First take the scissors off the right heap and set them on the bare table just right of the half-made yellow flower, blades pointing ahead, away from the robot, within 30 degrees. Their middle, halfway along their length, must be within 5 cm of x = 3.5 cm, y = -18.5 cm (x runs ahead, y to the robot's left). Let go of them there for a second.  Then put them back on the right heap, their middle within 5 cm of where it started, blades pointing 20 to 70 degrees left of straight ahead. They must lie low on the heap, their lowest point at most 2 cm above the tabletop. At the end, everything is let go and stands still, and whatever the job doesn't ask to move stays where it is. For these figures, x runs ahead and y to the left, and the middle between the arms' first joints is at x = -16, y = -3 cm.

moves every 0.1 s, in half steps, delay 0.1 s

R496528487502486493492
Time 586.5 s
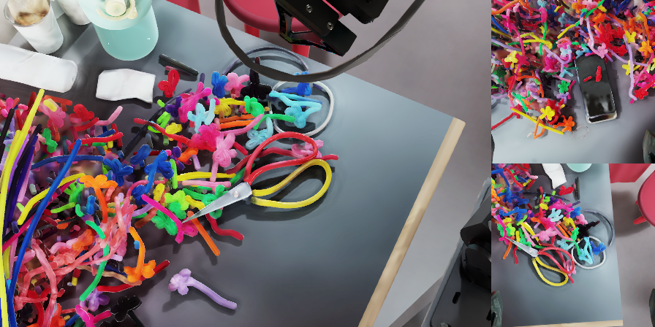C567 R511619338461589523551500586098 L426617183458588524549499587098

R493554473503474487492
R493544475503474489500
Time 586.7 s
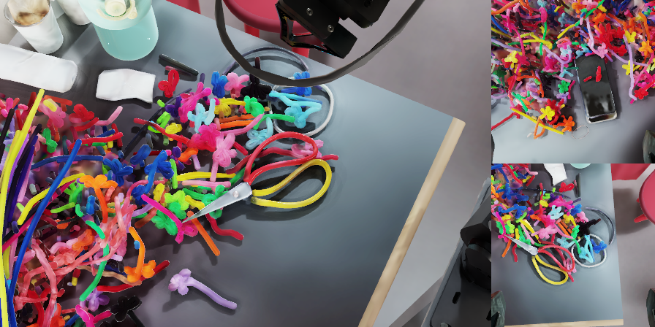C567 R511621338462590522550500587094 L426617183458588524549499587098

R493542473507470490493
R490546472512464490493
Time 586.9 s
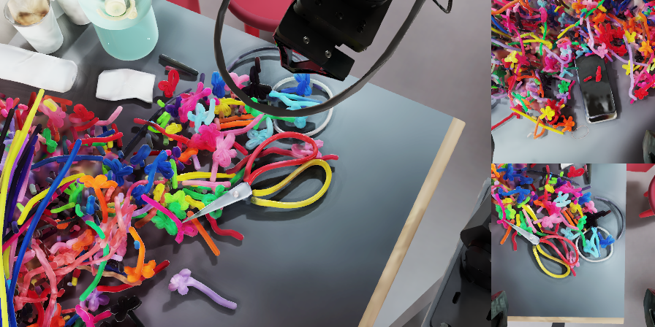C567 R510628335466592517542499591089 L426617183458588524549499587098

R495538474510470491500
R495544474509468489492
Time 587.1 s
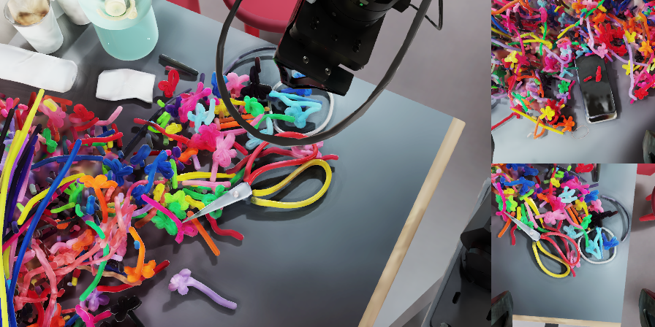C567 R510633333468593515534497594084 L426617183458588524549499587098

R493550475510464491492
R496540476508470492500
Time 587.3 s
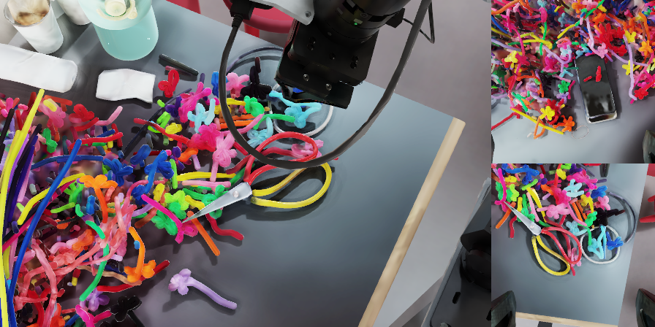C567 R509638331470594514527495596079 L426617183458588524549499587098

R494544479509468489492
R490552478509464489492
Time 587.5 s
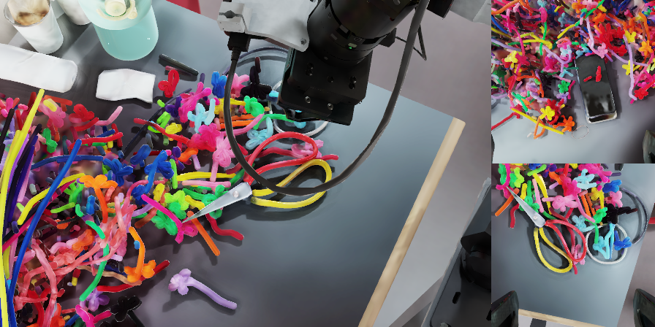C567 R509642329472595512519493598075 L426617183458588524549499587098

R495544483508470492500
R495548483507468490492
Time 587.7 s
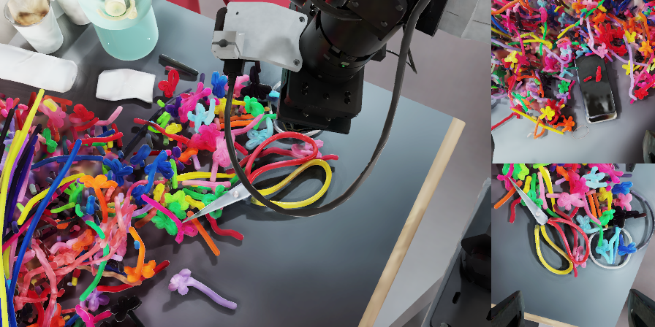C567 R508647327474596511510492599069 L426617183458588524549499587098

R489558484509464487492
R492548486507468488500
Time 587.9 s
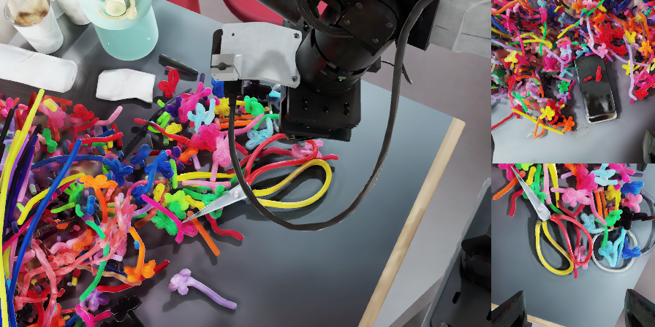C567 R508650327475596510505491599065 L426617183458588524549499587098

R492556488506466486492
R491564490506464486492
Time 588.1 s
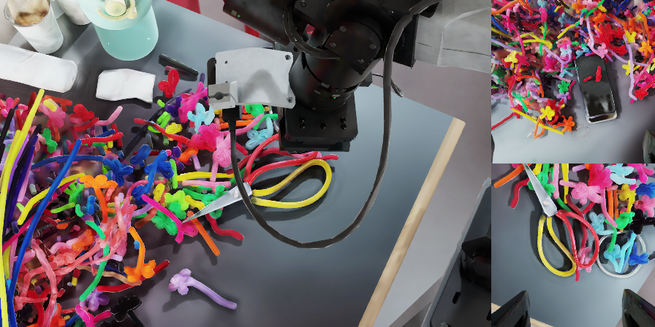C567 R507656325479597509494489599060 L426617183458588524549499587098

R493554490505468486500
R496552493505470486492
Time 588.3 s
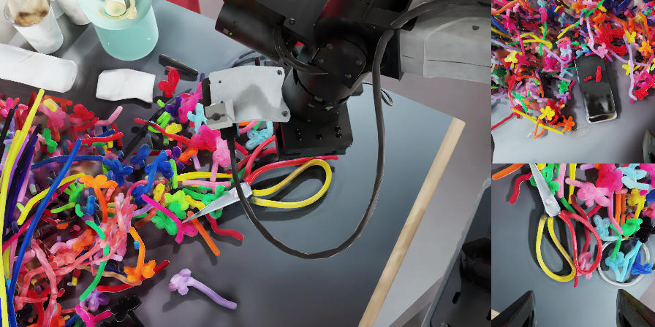C567 R507662324482598508486489598054 L426617183458588524549499587098

R491546496506472490492
R495548495505472488500
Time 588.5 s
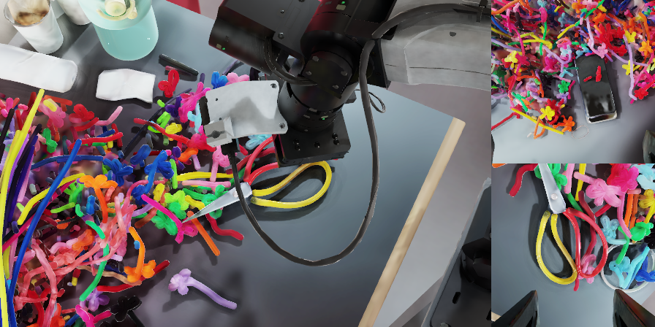C567 R506666324484598508479489597049 L426617183458588524549499587098

R496542495506474490500
R495532497506476492500
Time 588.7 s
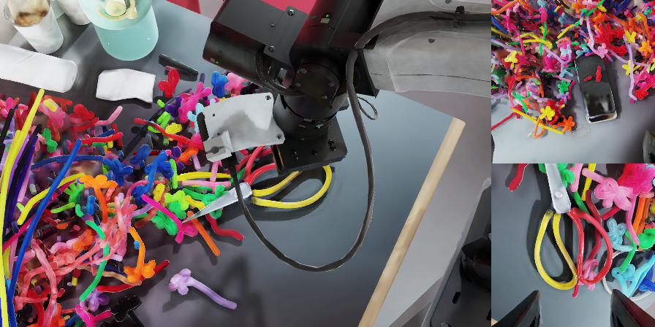C567 R506669324486599508474489596047 L426617183458588524549499587098

R496526499504478493500
R496522499504480493500
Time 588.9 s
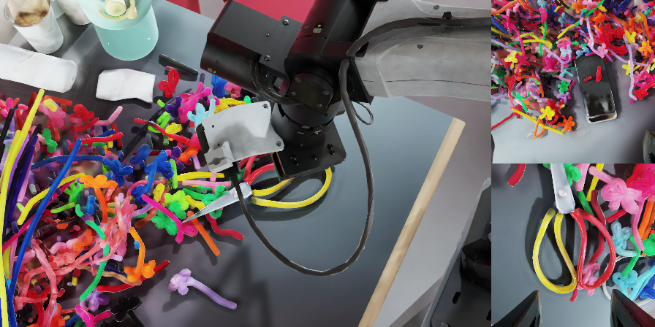C567 R506672324488599508467489594047 L426617183458588524549499587098

R496520499502482493500
R496520499502482493500
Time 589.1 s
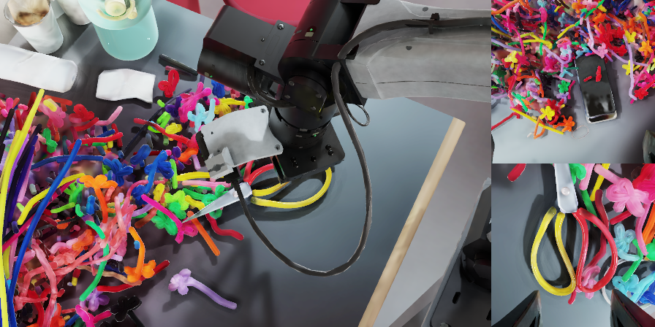C567 R506674324490599508463489592047 L426617183458588524549499587098

R496520499502484493500
R496518499503484495500
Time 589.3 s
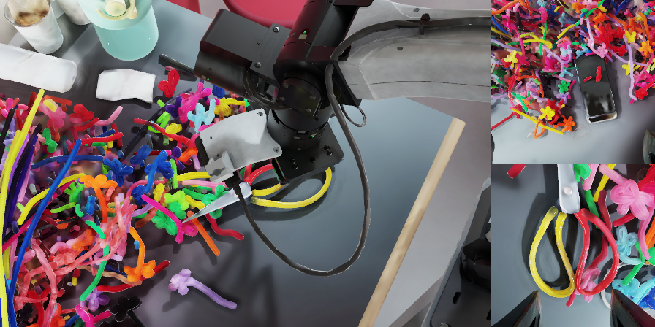C567 R506675324491599508460490591047 L426617183458588524549499587098

R495512497503488497500
R497506497503490497500
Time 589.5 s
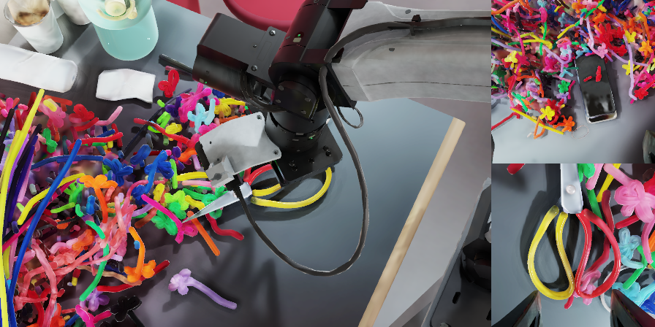C567 R506677324493599508458490590047 L426617183458588524549499587098

R497504497502494499500
R497504497
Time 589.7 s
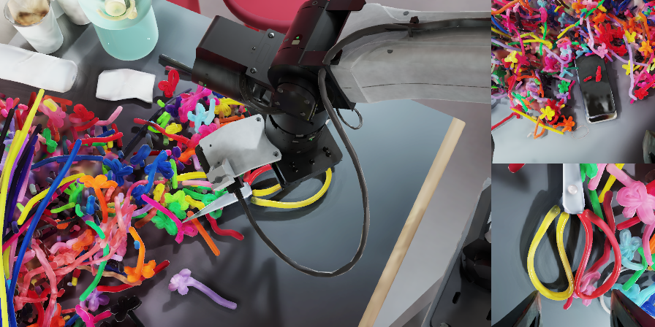C567 R506677324493599508456490589047 L426617183458588524549499587098

R497504497
R495502497
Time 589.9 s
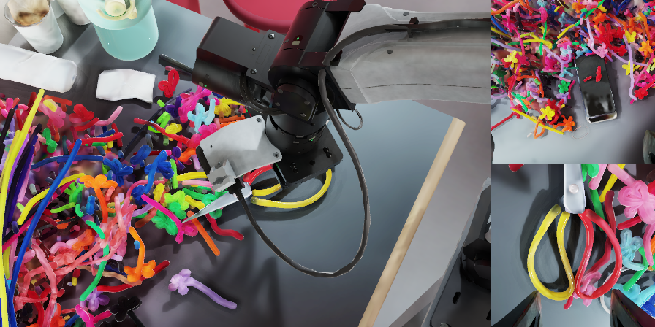C567 R506677324493599508456490589047 L426617183458588524549499587098

R496500499
hold
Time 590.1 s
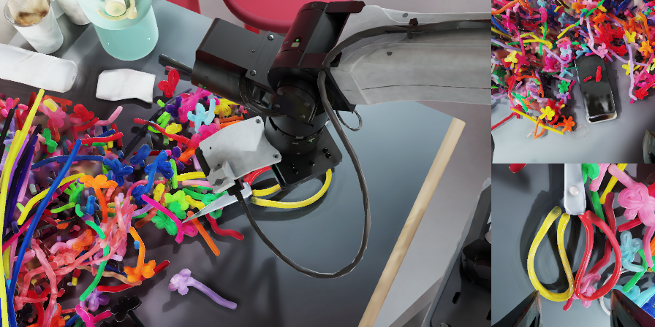C567 R506677324493599508455489589047 L426617183458588524549499587098

hold
hold
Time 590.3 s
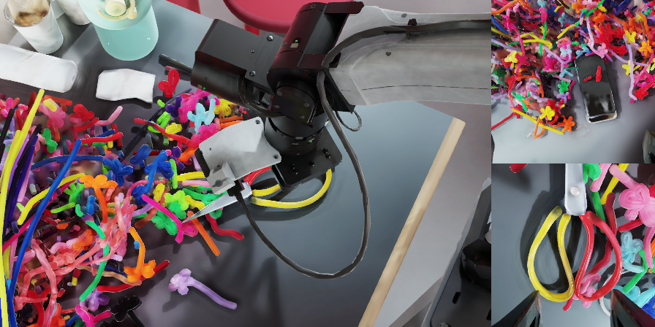C567 R506677324493599508455489589047 L426617183458588524549499587098

hold
R499528502
R499556504
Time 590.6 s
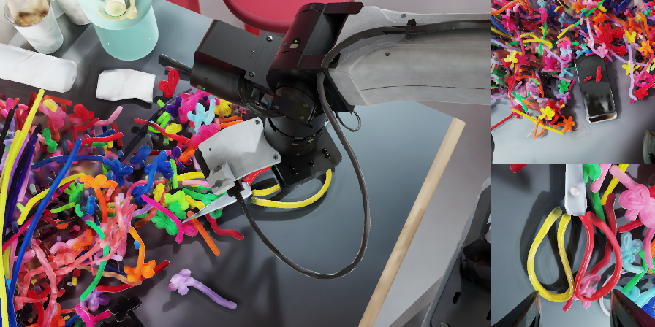C567 R505677324493599508455489588047 L426617183458588524549499587098

R507574502
R511574501498502494500
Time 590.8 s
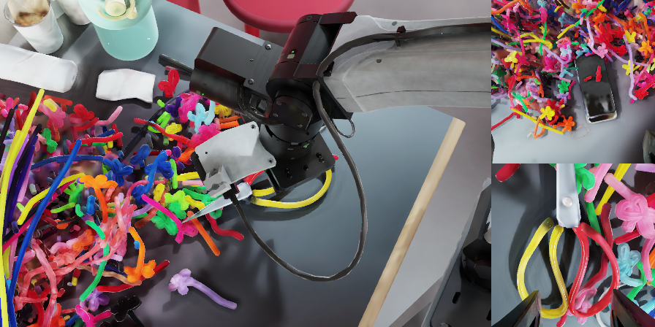C567 R504683324490599509454487588047 L426617183458588524549499587098

R507554504
R509540504
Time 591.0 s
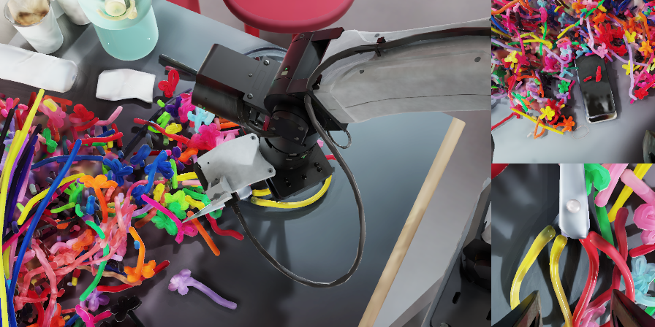C567 R504689324491599509454488588047 L426617183458588524549499587098

R507526504
R507518504
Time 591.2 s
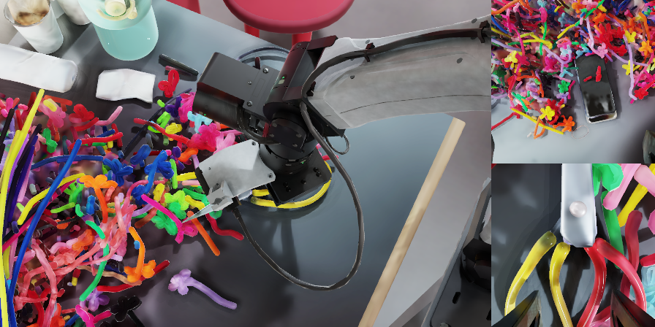C567 R504691324492599509454488588047 L426617183458588524549499587098

R507510504
R507506504
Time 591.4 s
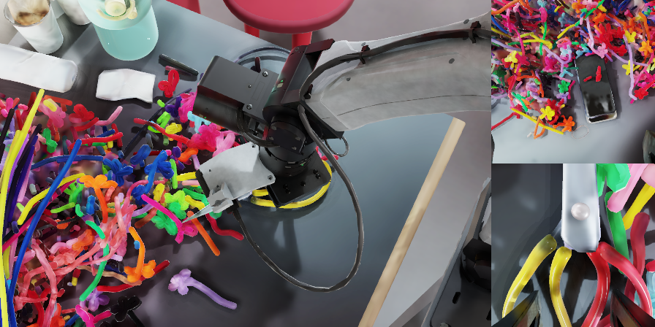C567 R504693324492599509454488588047 L426617183458588524549499587098

R505504505
R507502502
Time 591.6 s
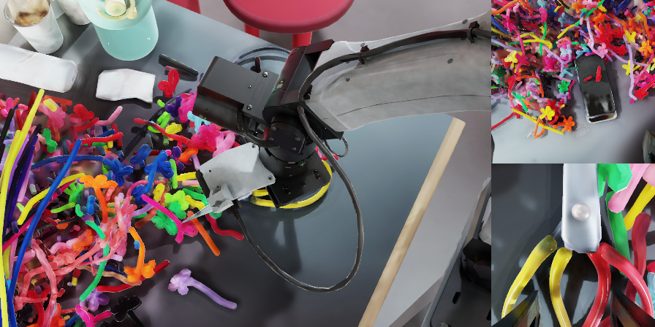C567 R504693324492599509454488588047 L426617183458588524549499587098

R507502502499502498460
R507502504499502498460
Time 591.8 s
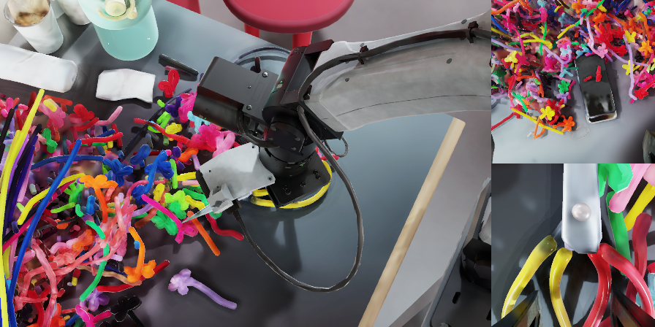C567 R504693324492599509454488588039 L426617183458588524549499587098

R505502503499502498469
R504502501500502500469
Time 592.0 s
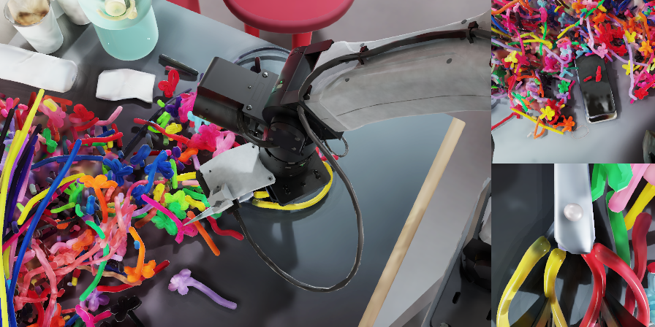C567 R504693325492599509454488588032 L426617183458588524549499587098

R504502501500502500469
R504486501
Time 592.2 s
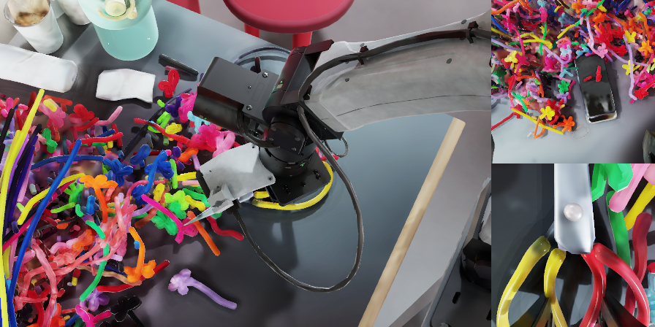C567 R504693325492599509454488588032 L426617183458588524549499587098

R504470501
R501446496
R494424493
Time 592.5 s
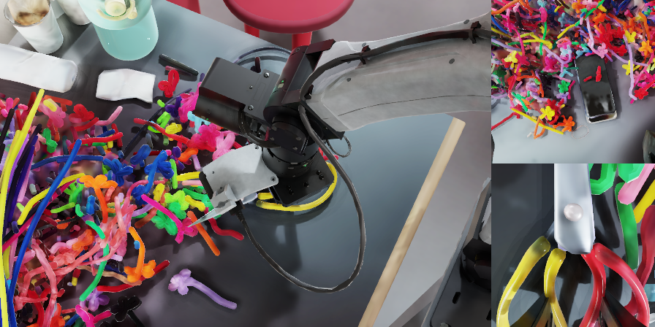C567 R505693324494599509454489588032 L426617183458588524549499587098

R472426504506500513490
R461442511507502517490
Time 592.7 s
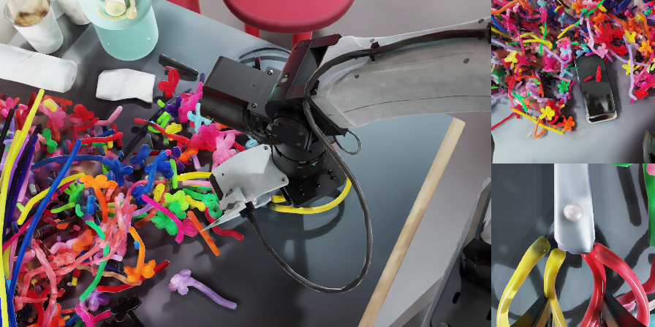C567 R509691322500600506453495588032 L426617183458588524549499587098

R469464509506502513490
R476470504505502511490
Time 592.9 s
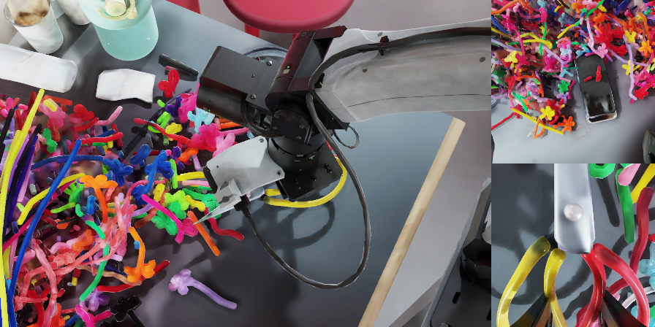C567 R507687323497600507454492588032 L426617183458588524549499587098

R476472504505502511490
R476472504505502511490
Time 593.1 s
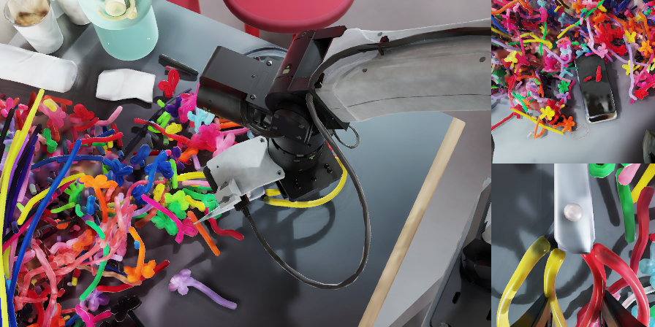C567 R507687323497600507454492588032 L426617183458588524549499587098

R478474504505500509490
R484482502504500507490
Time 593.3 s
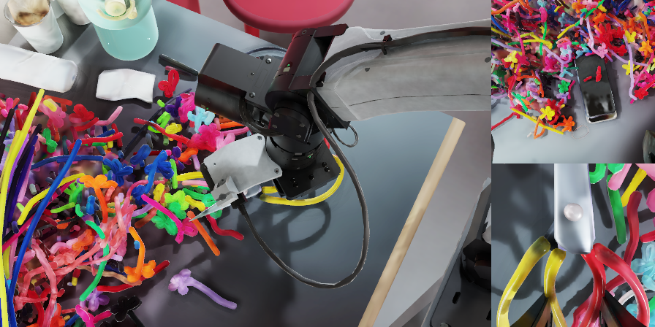C567 R506685323494599508455490589032 L426617183458588524549499587098

R492490502
hold
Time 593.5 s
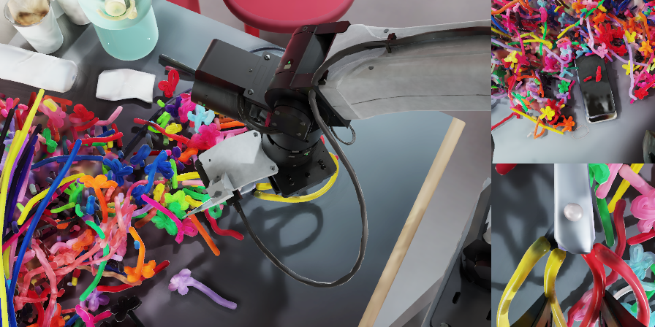C567 R505684324492599509455488588032 L426617183458588524549499587098

hold
hold
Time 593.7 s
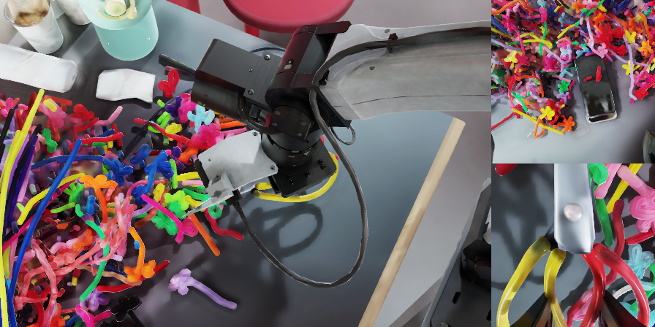C567 R505684324492599510455488588032 L426617183458588524549499587098

R503498474498514499490
R506496448496528499490
R510496431494540500490
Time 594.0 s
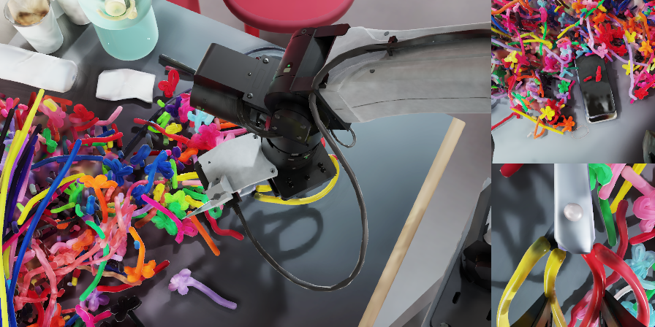C567 R505684323493599510456488589032 L426617183458588524549499587098

R513500428492550500490
R521506428491556496490
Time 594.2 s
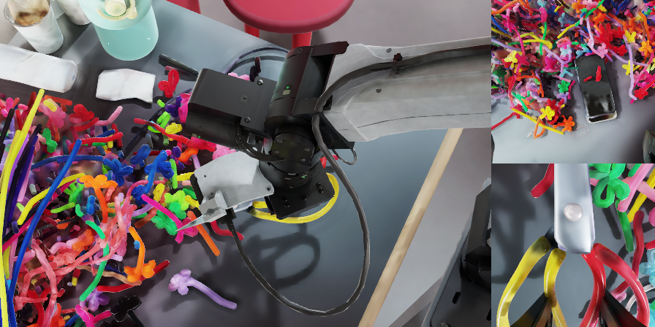C567 R504682315493599509463489592032 L426617183458588524549499587098

R525512427490558494490
R527516426490560494490
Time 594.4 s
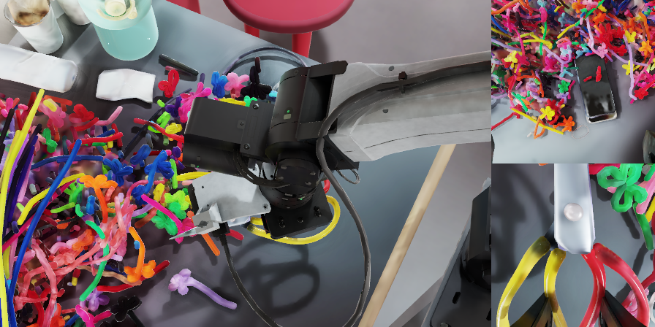C567 R504681309493599508474491596032 L426617183458588524549499587098

R529520426490560494490
R533526424490562493490
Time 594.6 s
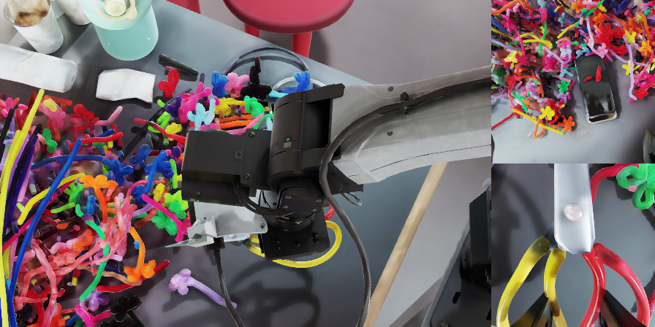C567 R505681303494600507486492599032 L426617183458588524549499587098

R535530426489562491490
R535538432489560491490
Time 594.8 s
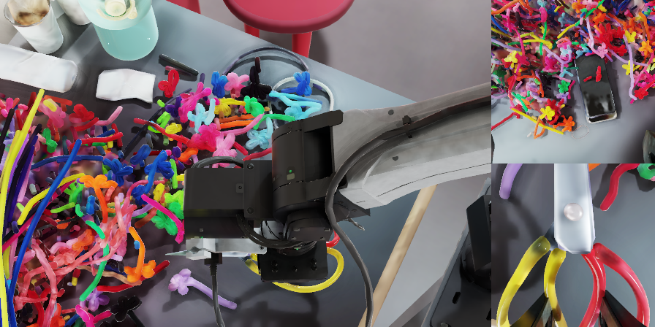C567 R505681297494600507498493600032 L426617183458588524549499587098

R533544441490554488490
R533544455490546488490
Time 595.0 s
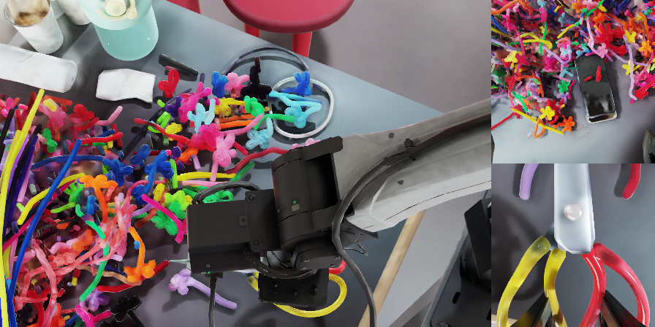C567 R507682291495600505511495599032 L426617183458588524549499587098

R526550468493540490490
R527552478492536488490
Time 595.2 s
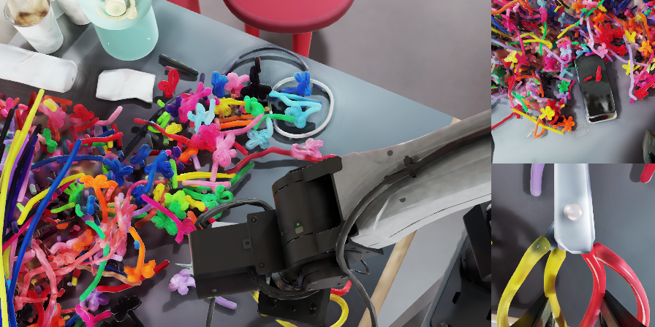C567 R507684288495600504521497598032 L426617183458588524549499587098

R527552484494530485490
R527548486494526487490
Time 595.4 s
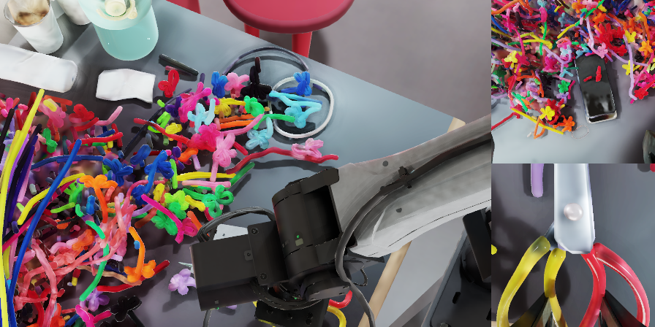C567 R507686286496600503529498596032 L426617183458588524549499587098

R526544489494520487490
R527544493497514488490
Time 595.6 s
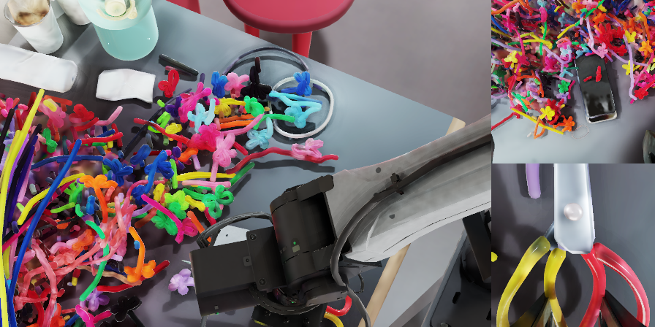C567 R507687285496600502535499594032 L426617183458588524549499587098

R528544494499508488490
R528544496499504488490
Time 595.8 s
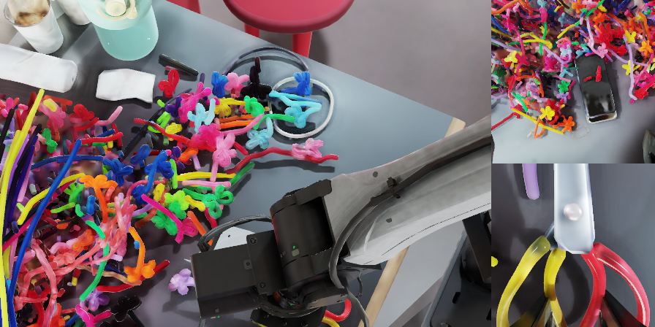C567 R507689285496600502538500592032 L426617183458588524549499587098

R527540499499502488490
R527534499499502488490
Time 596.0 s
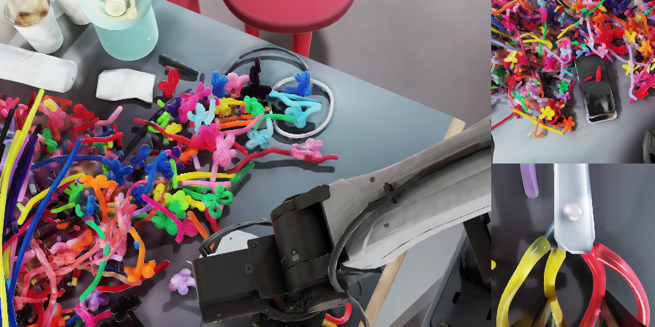C567 R507690284496600502539500592032 L426617183458588524549499587098

R527530501499500488490
R527528501499500488490
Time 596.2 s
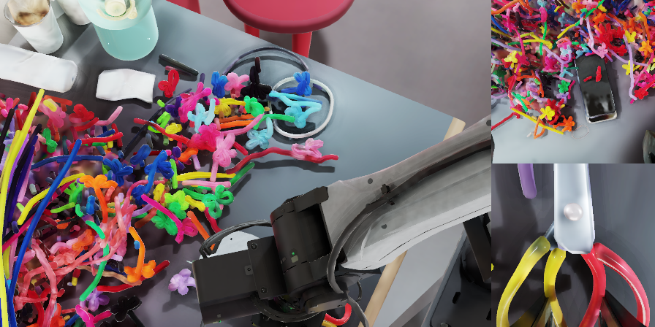C567 R508691284496600502540500592032 L426617183458588524549499587098

R527528501499500488490
R525528499499500488490
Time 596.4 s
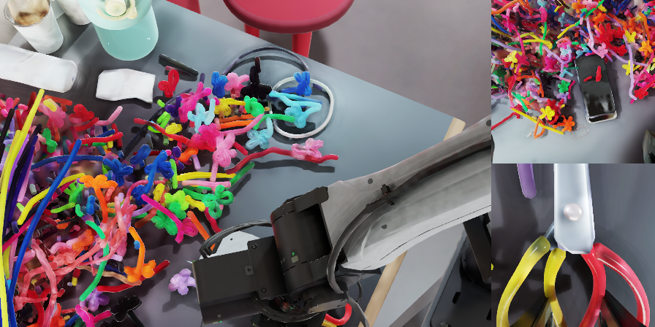C567 R508691284497600502540500592032 L426617183458588524549499587098

R521522500499500490490
R510512499
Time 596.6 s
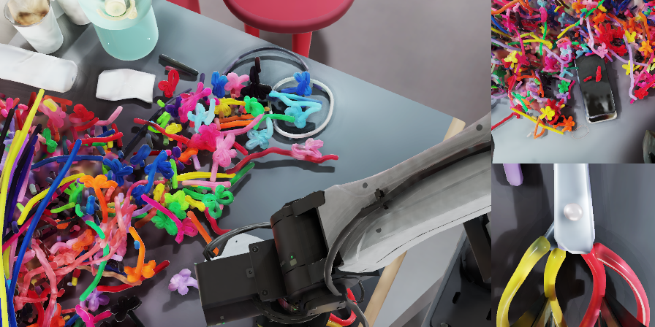C567 R510693284500600501540499592032 L426617183458588524549499587098

R504504499
hold
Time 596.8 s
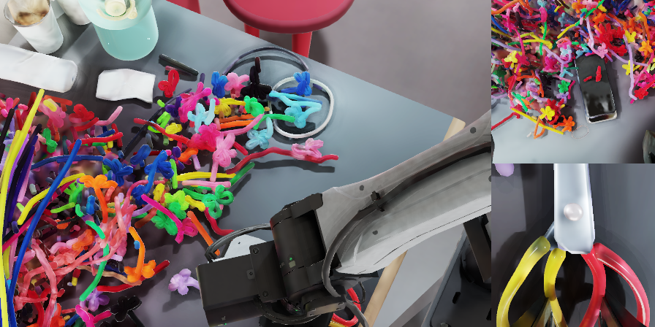C567 R511694284501600501540498592032 L426617183458588524549499587098

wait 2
R501500502500500500514
R501500502500500500512
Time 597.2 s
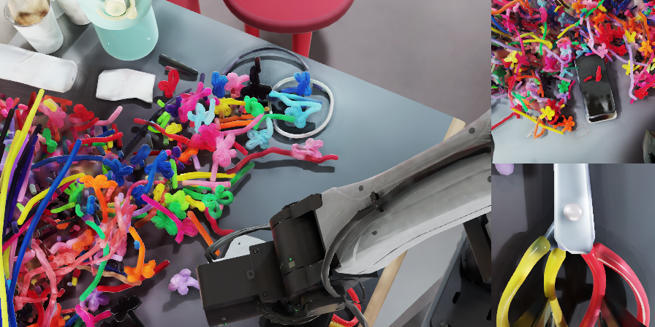C567 R511694284502600501540498592032 L426617183458588524549499587098

R500500500500500500510
hold
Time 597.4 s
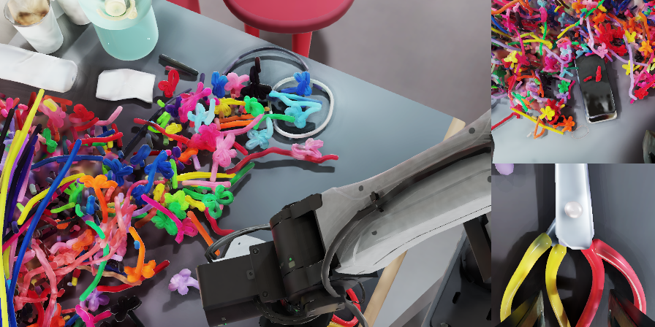C567 R511694284502600501540498592044 L426617183458588524549499587098

hold
hold
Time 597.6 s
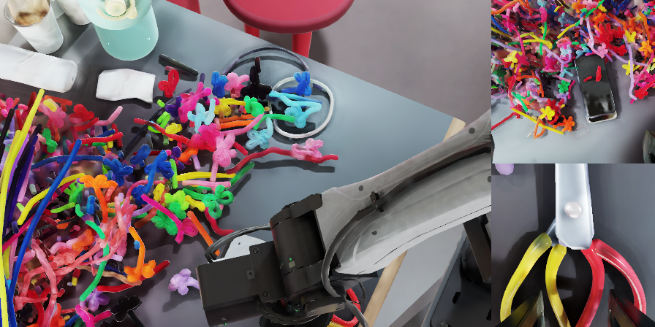C567 R511694284502600501540498592044 L426617183458588524549499587098

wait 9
R500506500
R500512500
R502512501
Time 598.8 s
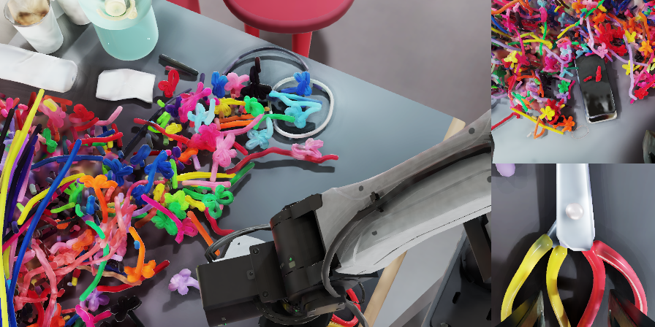C567 R511694284501600501540499592044 L426617183458588524549499587098

R504508501
hold
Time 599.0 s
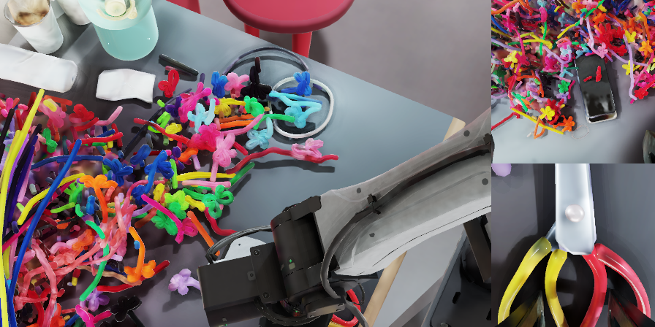C567 R511695284501600501540499592044 L426617183458588524549499587098

hold
R500502500500500500460
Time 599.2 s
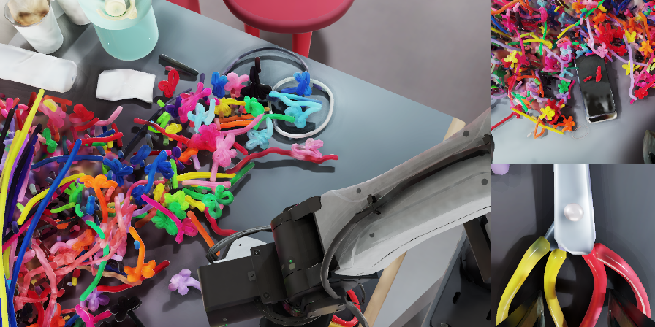C567 R511696284501600501540499592044 L426617183458588524549499587098

R500502500500500500460
R502500499500500500469
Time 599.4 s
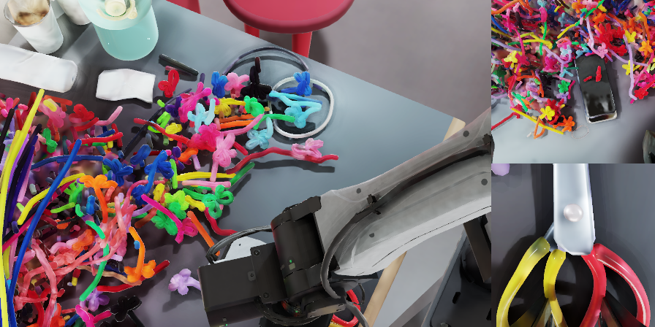C567 R511696284501600501540499592032 L426617183458588524549499587098

R502500499500500500469
R502500499500500500469
R500484500
R502468499
R495446505
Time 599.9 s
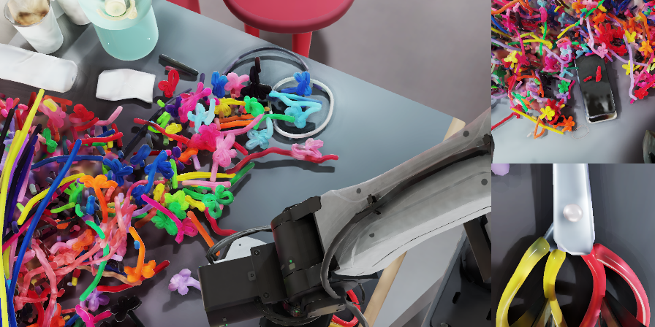C567 R511695284502600501540498592032 L426617183458588524549499587098

R482422509498500507490
R464430504495500514490
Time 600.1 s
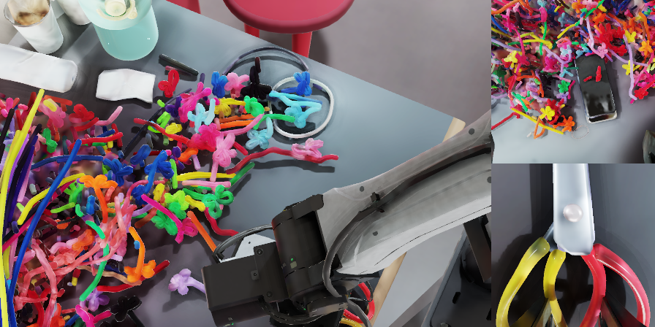C567 R515693285507600502539495592032 L426617183458588524549499587098

R463450500496498516490
R475470501499498511490
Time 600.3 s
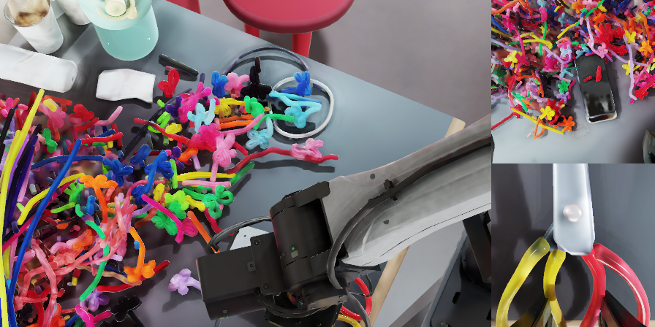C567 R513689285505600501540497592032 L426617183458588524549499587098

R480474501498498509490
R478474502498498509490
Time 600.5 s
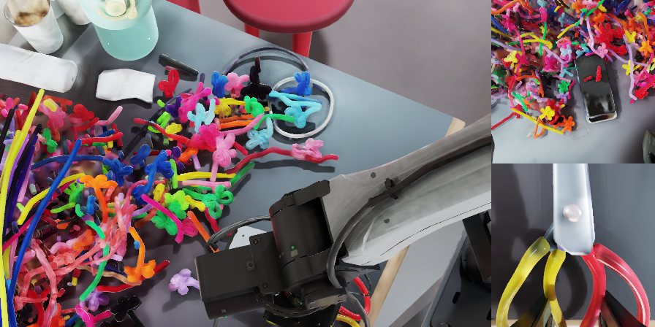C567 R513689285505600501539497592032 L426617183458588524549499587098

R478474502498500509490
R480480501498500509490
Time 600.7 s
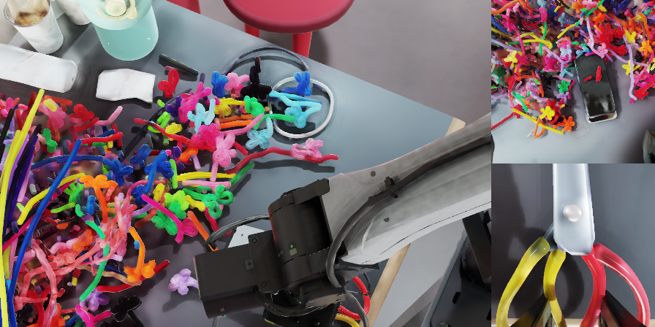C567 R512688285504600501539497592032 L426617183458588524549499587098

R487486499500500506490
R496494501
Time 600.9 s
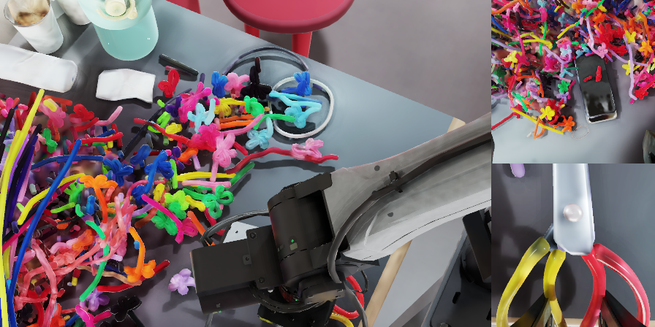C567 R510686285502600501539499592032 L426617183458588524549499587098

hold
hold
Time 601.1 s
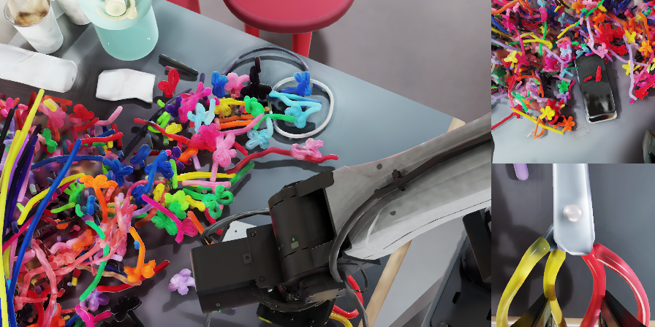C567 R510686285501600501539499592032 L426617183458588524549499587098

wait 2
R494496524502486501490
R492492548504472501490
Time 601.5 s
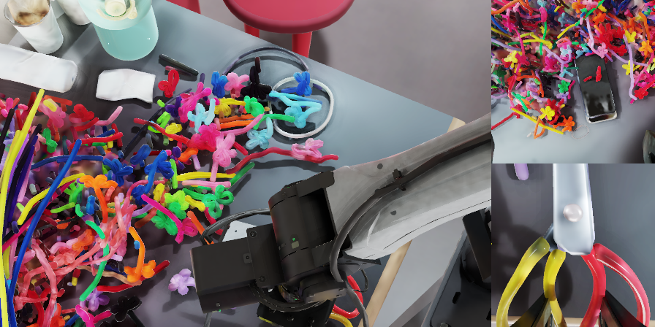C567 R510686285501600500539499592032 L426617183458588524549499587098

R489490565507458502490
R489490572509448504490
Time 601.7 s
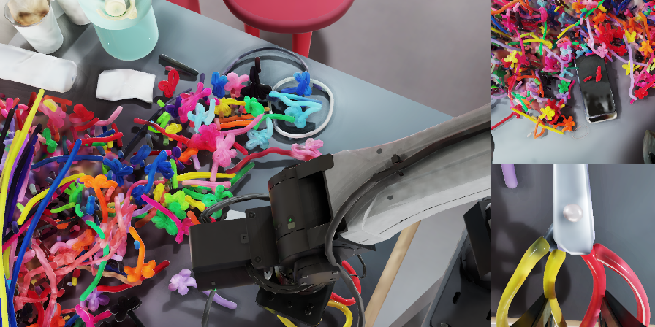C567 R510685289501600500535499594032 L426617183458588524549499587098

R488492576509444504490
R488494576511442503490
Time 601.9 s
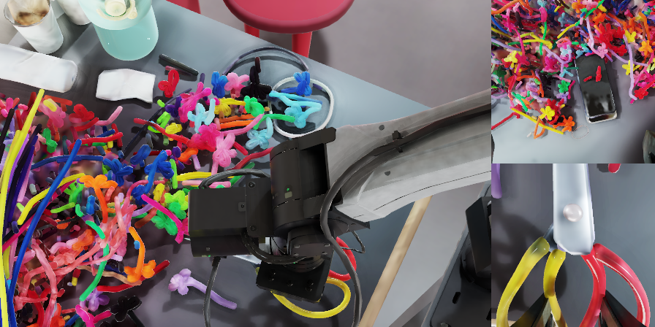C567 R509684295500600501525499597032 L426617183458588524549499587098

R488496576511440501490
R488498576513438501490
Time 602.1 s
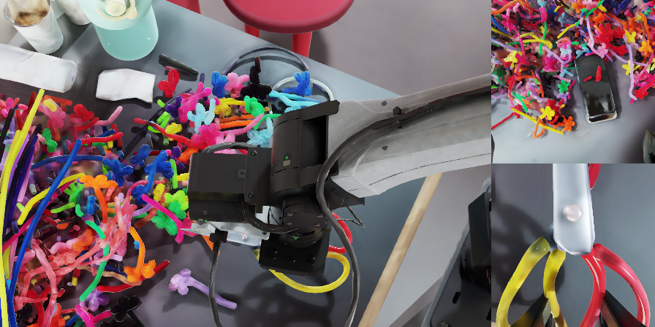C567 R508684301499600502513498599032 L426617183458588524549499587098

R486502577513438501490
R486510577513438501490
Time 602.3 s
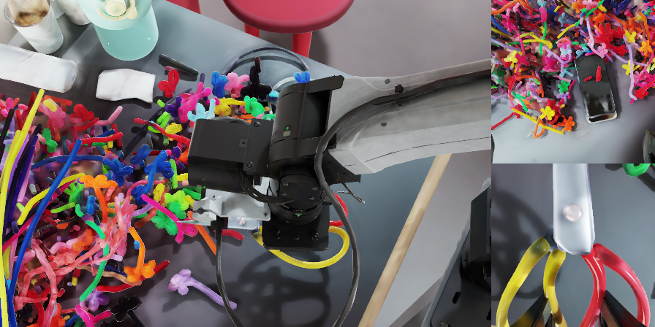C567 R507683307497600504501496600032 L426617183458588524549499587098

R487522574512440499490
R491532571512440497490
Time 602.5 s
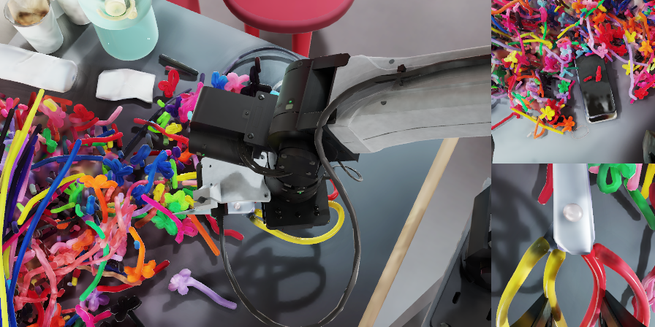C567 R506683314494600506488493599032 L426617183458588524549499587098

R497544555511440495490
R501552541510442493490
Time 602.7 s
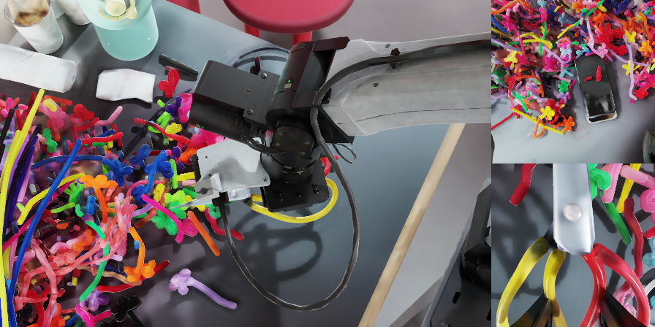C567 R504684320491599508475490596032 L426617183458588524549499587098

R512556520506456490490
R524560506502472485490
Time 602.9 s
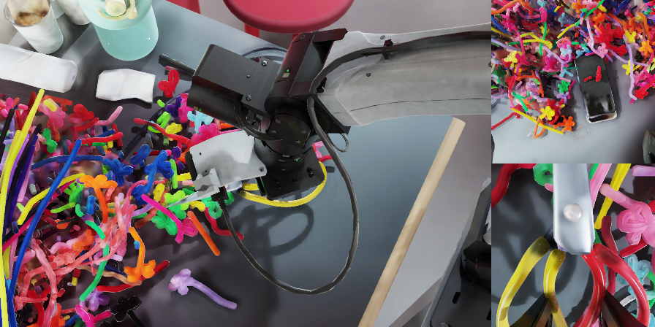C567 R501685323487599510466486593032 L426617183458588524549499587098

R526550497500486485490
R524542496499494488490
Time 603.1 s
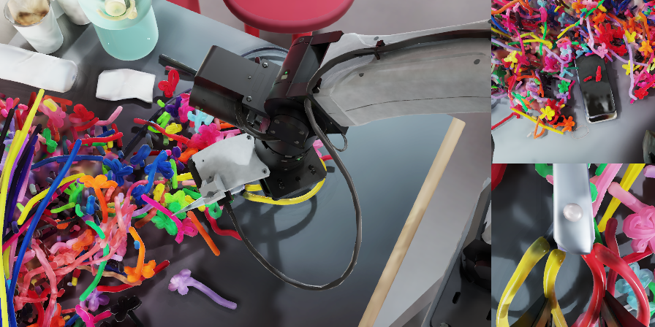C567 R502688324488599510457486589032 L426617183458588524549499587098

R524536496499498488490
R524534496499498488490
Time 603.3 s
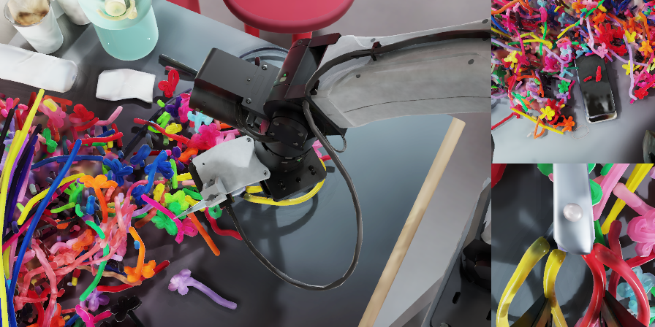C567 R501689324488599510455485588032 L426617183458588524549499587098

R524532496499500488490
R523530494499500490490
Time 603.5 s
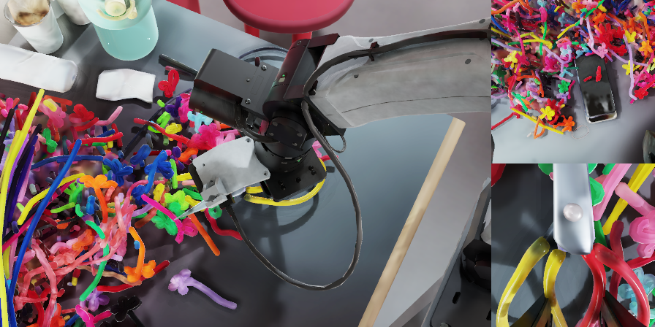C567 R502689325488599510455486588032 L426617183458588524549499587098

R523530494497500490514
R523530494497500490512
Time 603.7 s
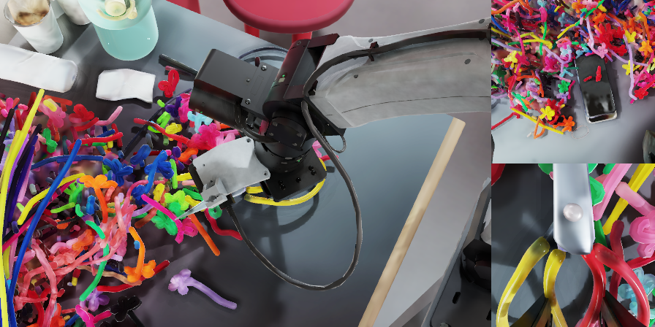C567 R502689325488599510455486588032 L426617183458588524549499587098

R519524495497500490510
R512514499
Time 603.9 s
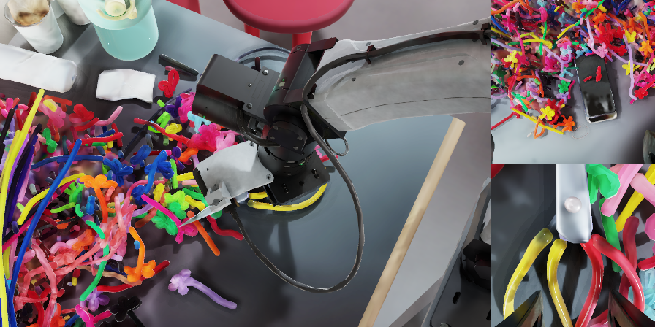C567 R503692324491599509455487588044 L426617183458588524549499587098

R506508500
R504504499
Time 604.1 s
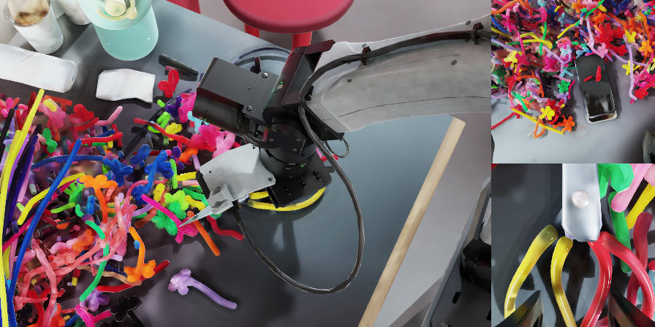C567 R504693324492599509454488588044 L426617183458588524549499587098

R493488504
R482472509
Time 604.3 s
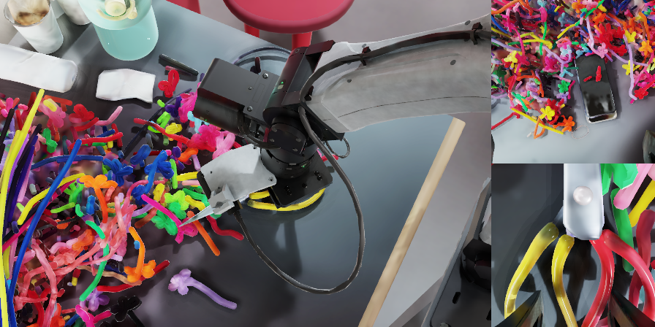C567 R504693324493599509454489588044 L426617183458588524549499587098

R481436507
R480404503504500505500
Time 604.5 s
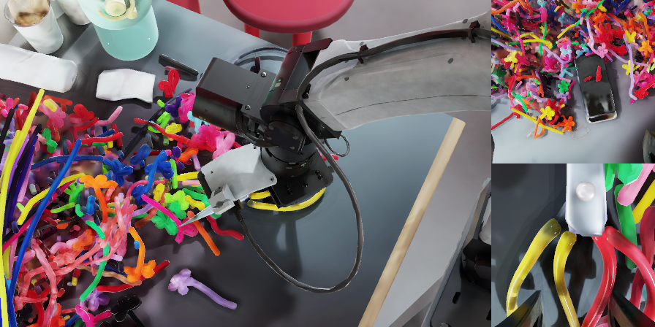C567 R505692324496600508454491588044 L426617183458588524549499587098

R484378500505500511500
R480360501507500517500
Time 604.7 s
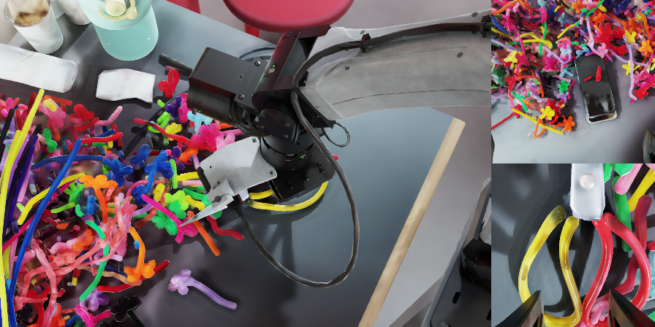C567 R506686323499600507454494588044 L426617183458588524549499587098

R478376502507500517540
R479398500506500515540
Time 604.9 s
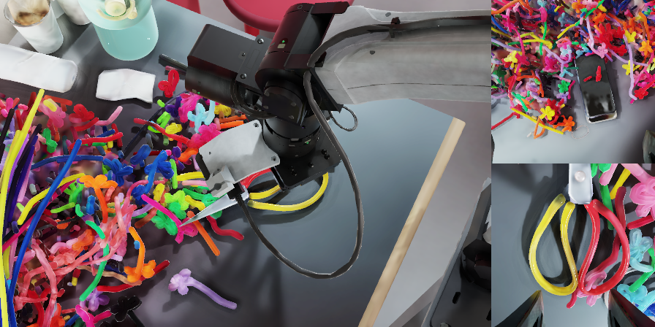C567 R506676323497600507454492588054 L426617183458588524549499587098

R483436498503500512533
R483456498503500510515
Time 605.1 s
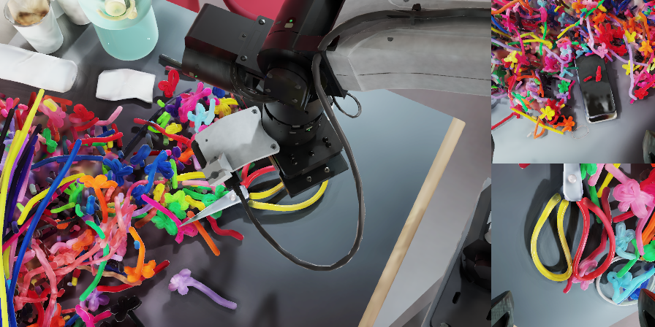C567 R506671324496600508454491588087 L426617183458588524549499587098

R484468496503500510507
R486470495503500510500
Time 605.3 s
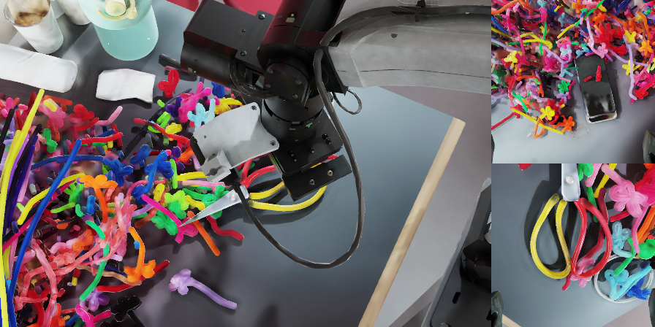C567 R506669324496600508454491588097 L426617183458588524549499587098

R486472495503500510500
R486472495503500510500
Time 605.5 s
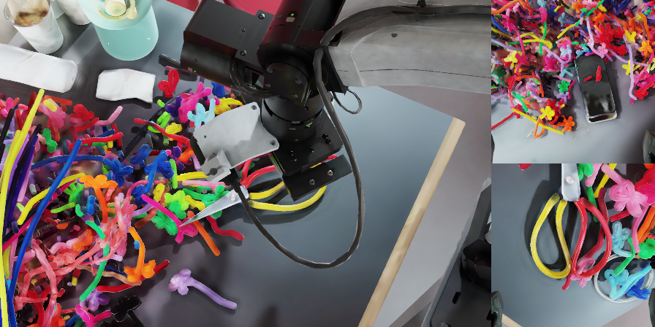C567 R506669324496600508454491588098 L426617183458588524549499587098

R487474497502500508500
R491484498
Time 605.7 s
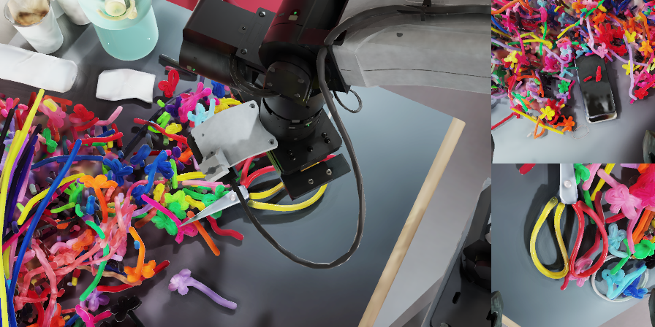C567 R505667324494599509454489588098 L426617183458588524549499587098

R498494499
hold
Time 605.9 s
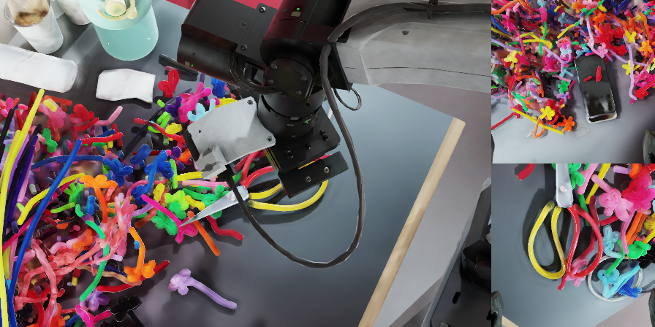C567 R504666324492599510454488588098 L426617183458588524549499587098

hold
hold
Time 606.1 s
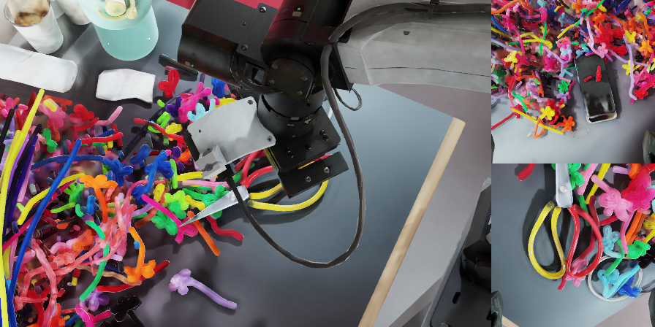C567 R504666324492599510455488588098 L426617183459588524549499587098

hold
hold
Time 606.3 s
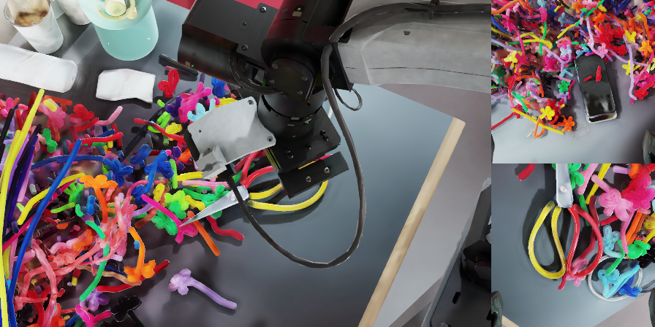C567 R504666324492599510455488588098 L426617183459588524549499587098

hold
hold
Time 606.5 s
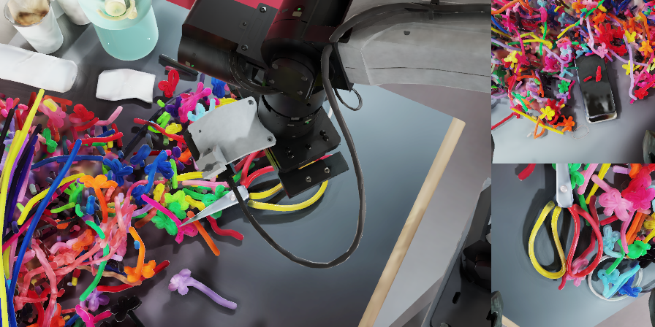C567 R504666324492599510455488588098 L426617183459588524549499587098

hold
hold
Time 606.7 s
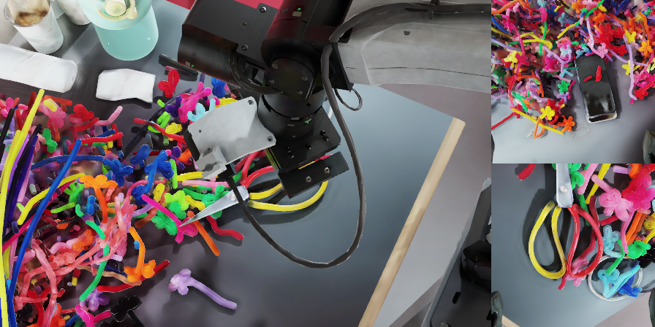C567 R504666324492599510455488588098 L426617183459588524549499587098

hold
hold
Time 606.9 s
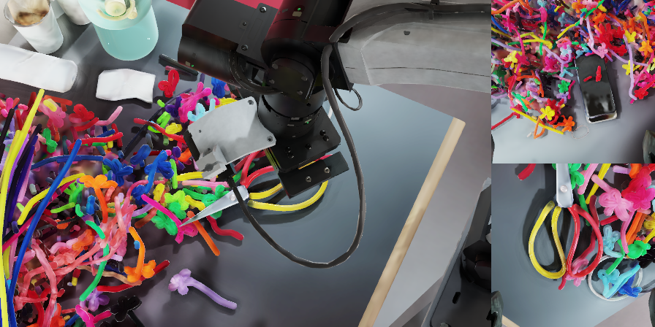C567 R504666324492599510455488588098 L426617183459588524549499587098

hold
hold
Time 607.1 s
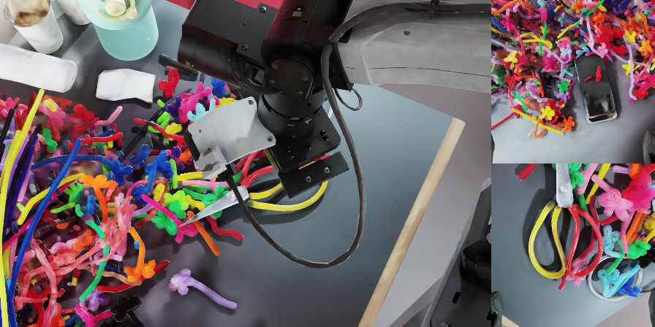C567 R504666324492599510455488588098 L426617183459588524549499587098

done
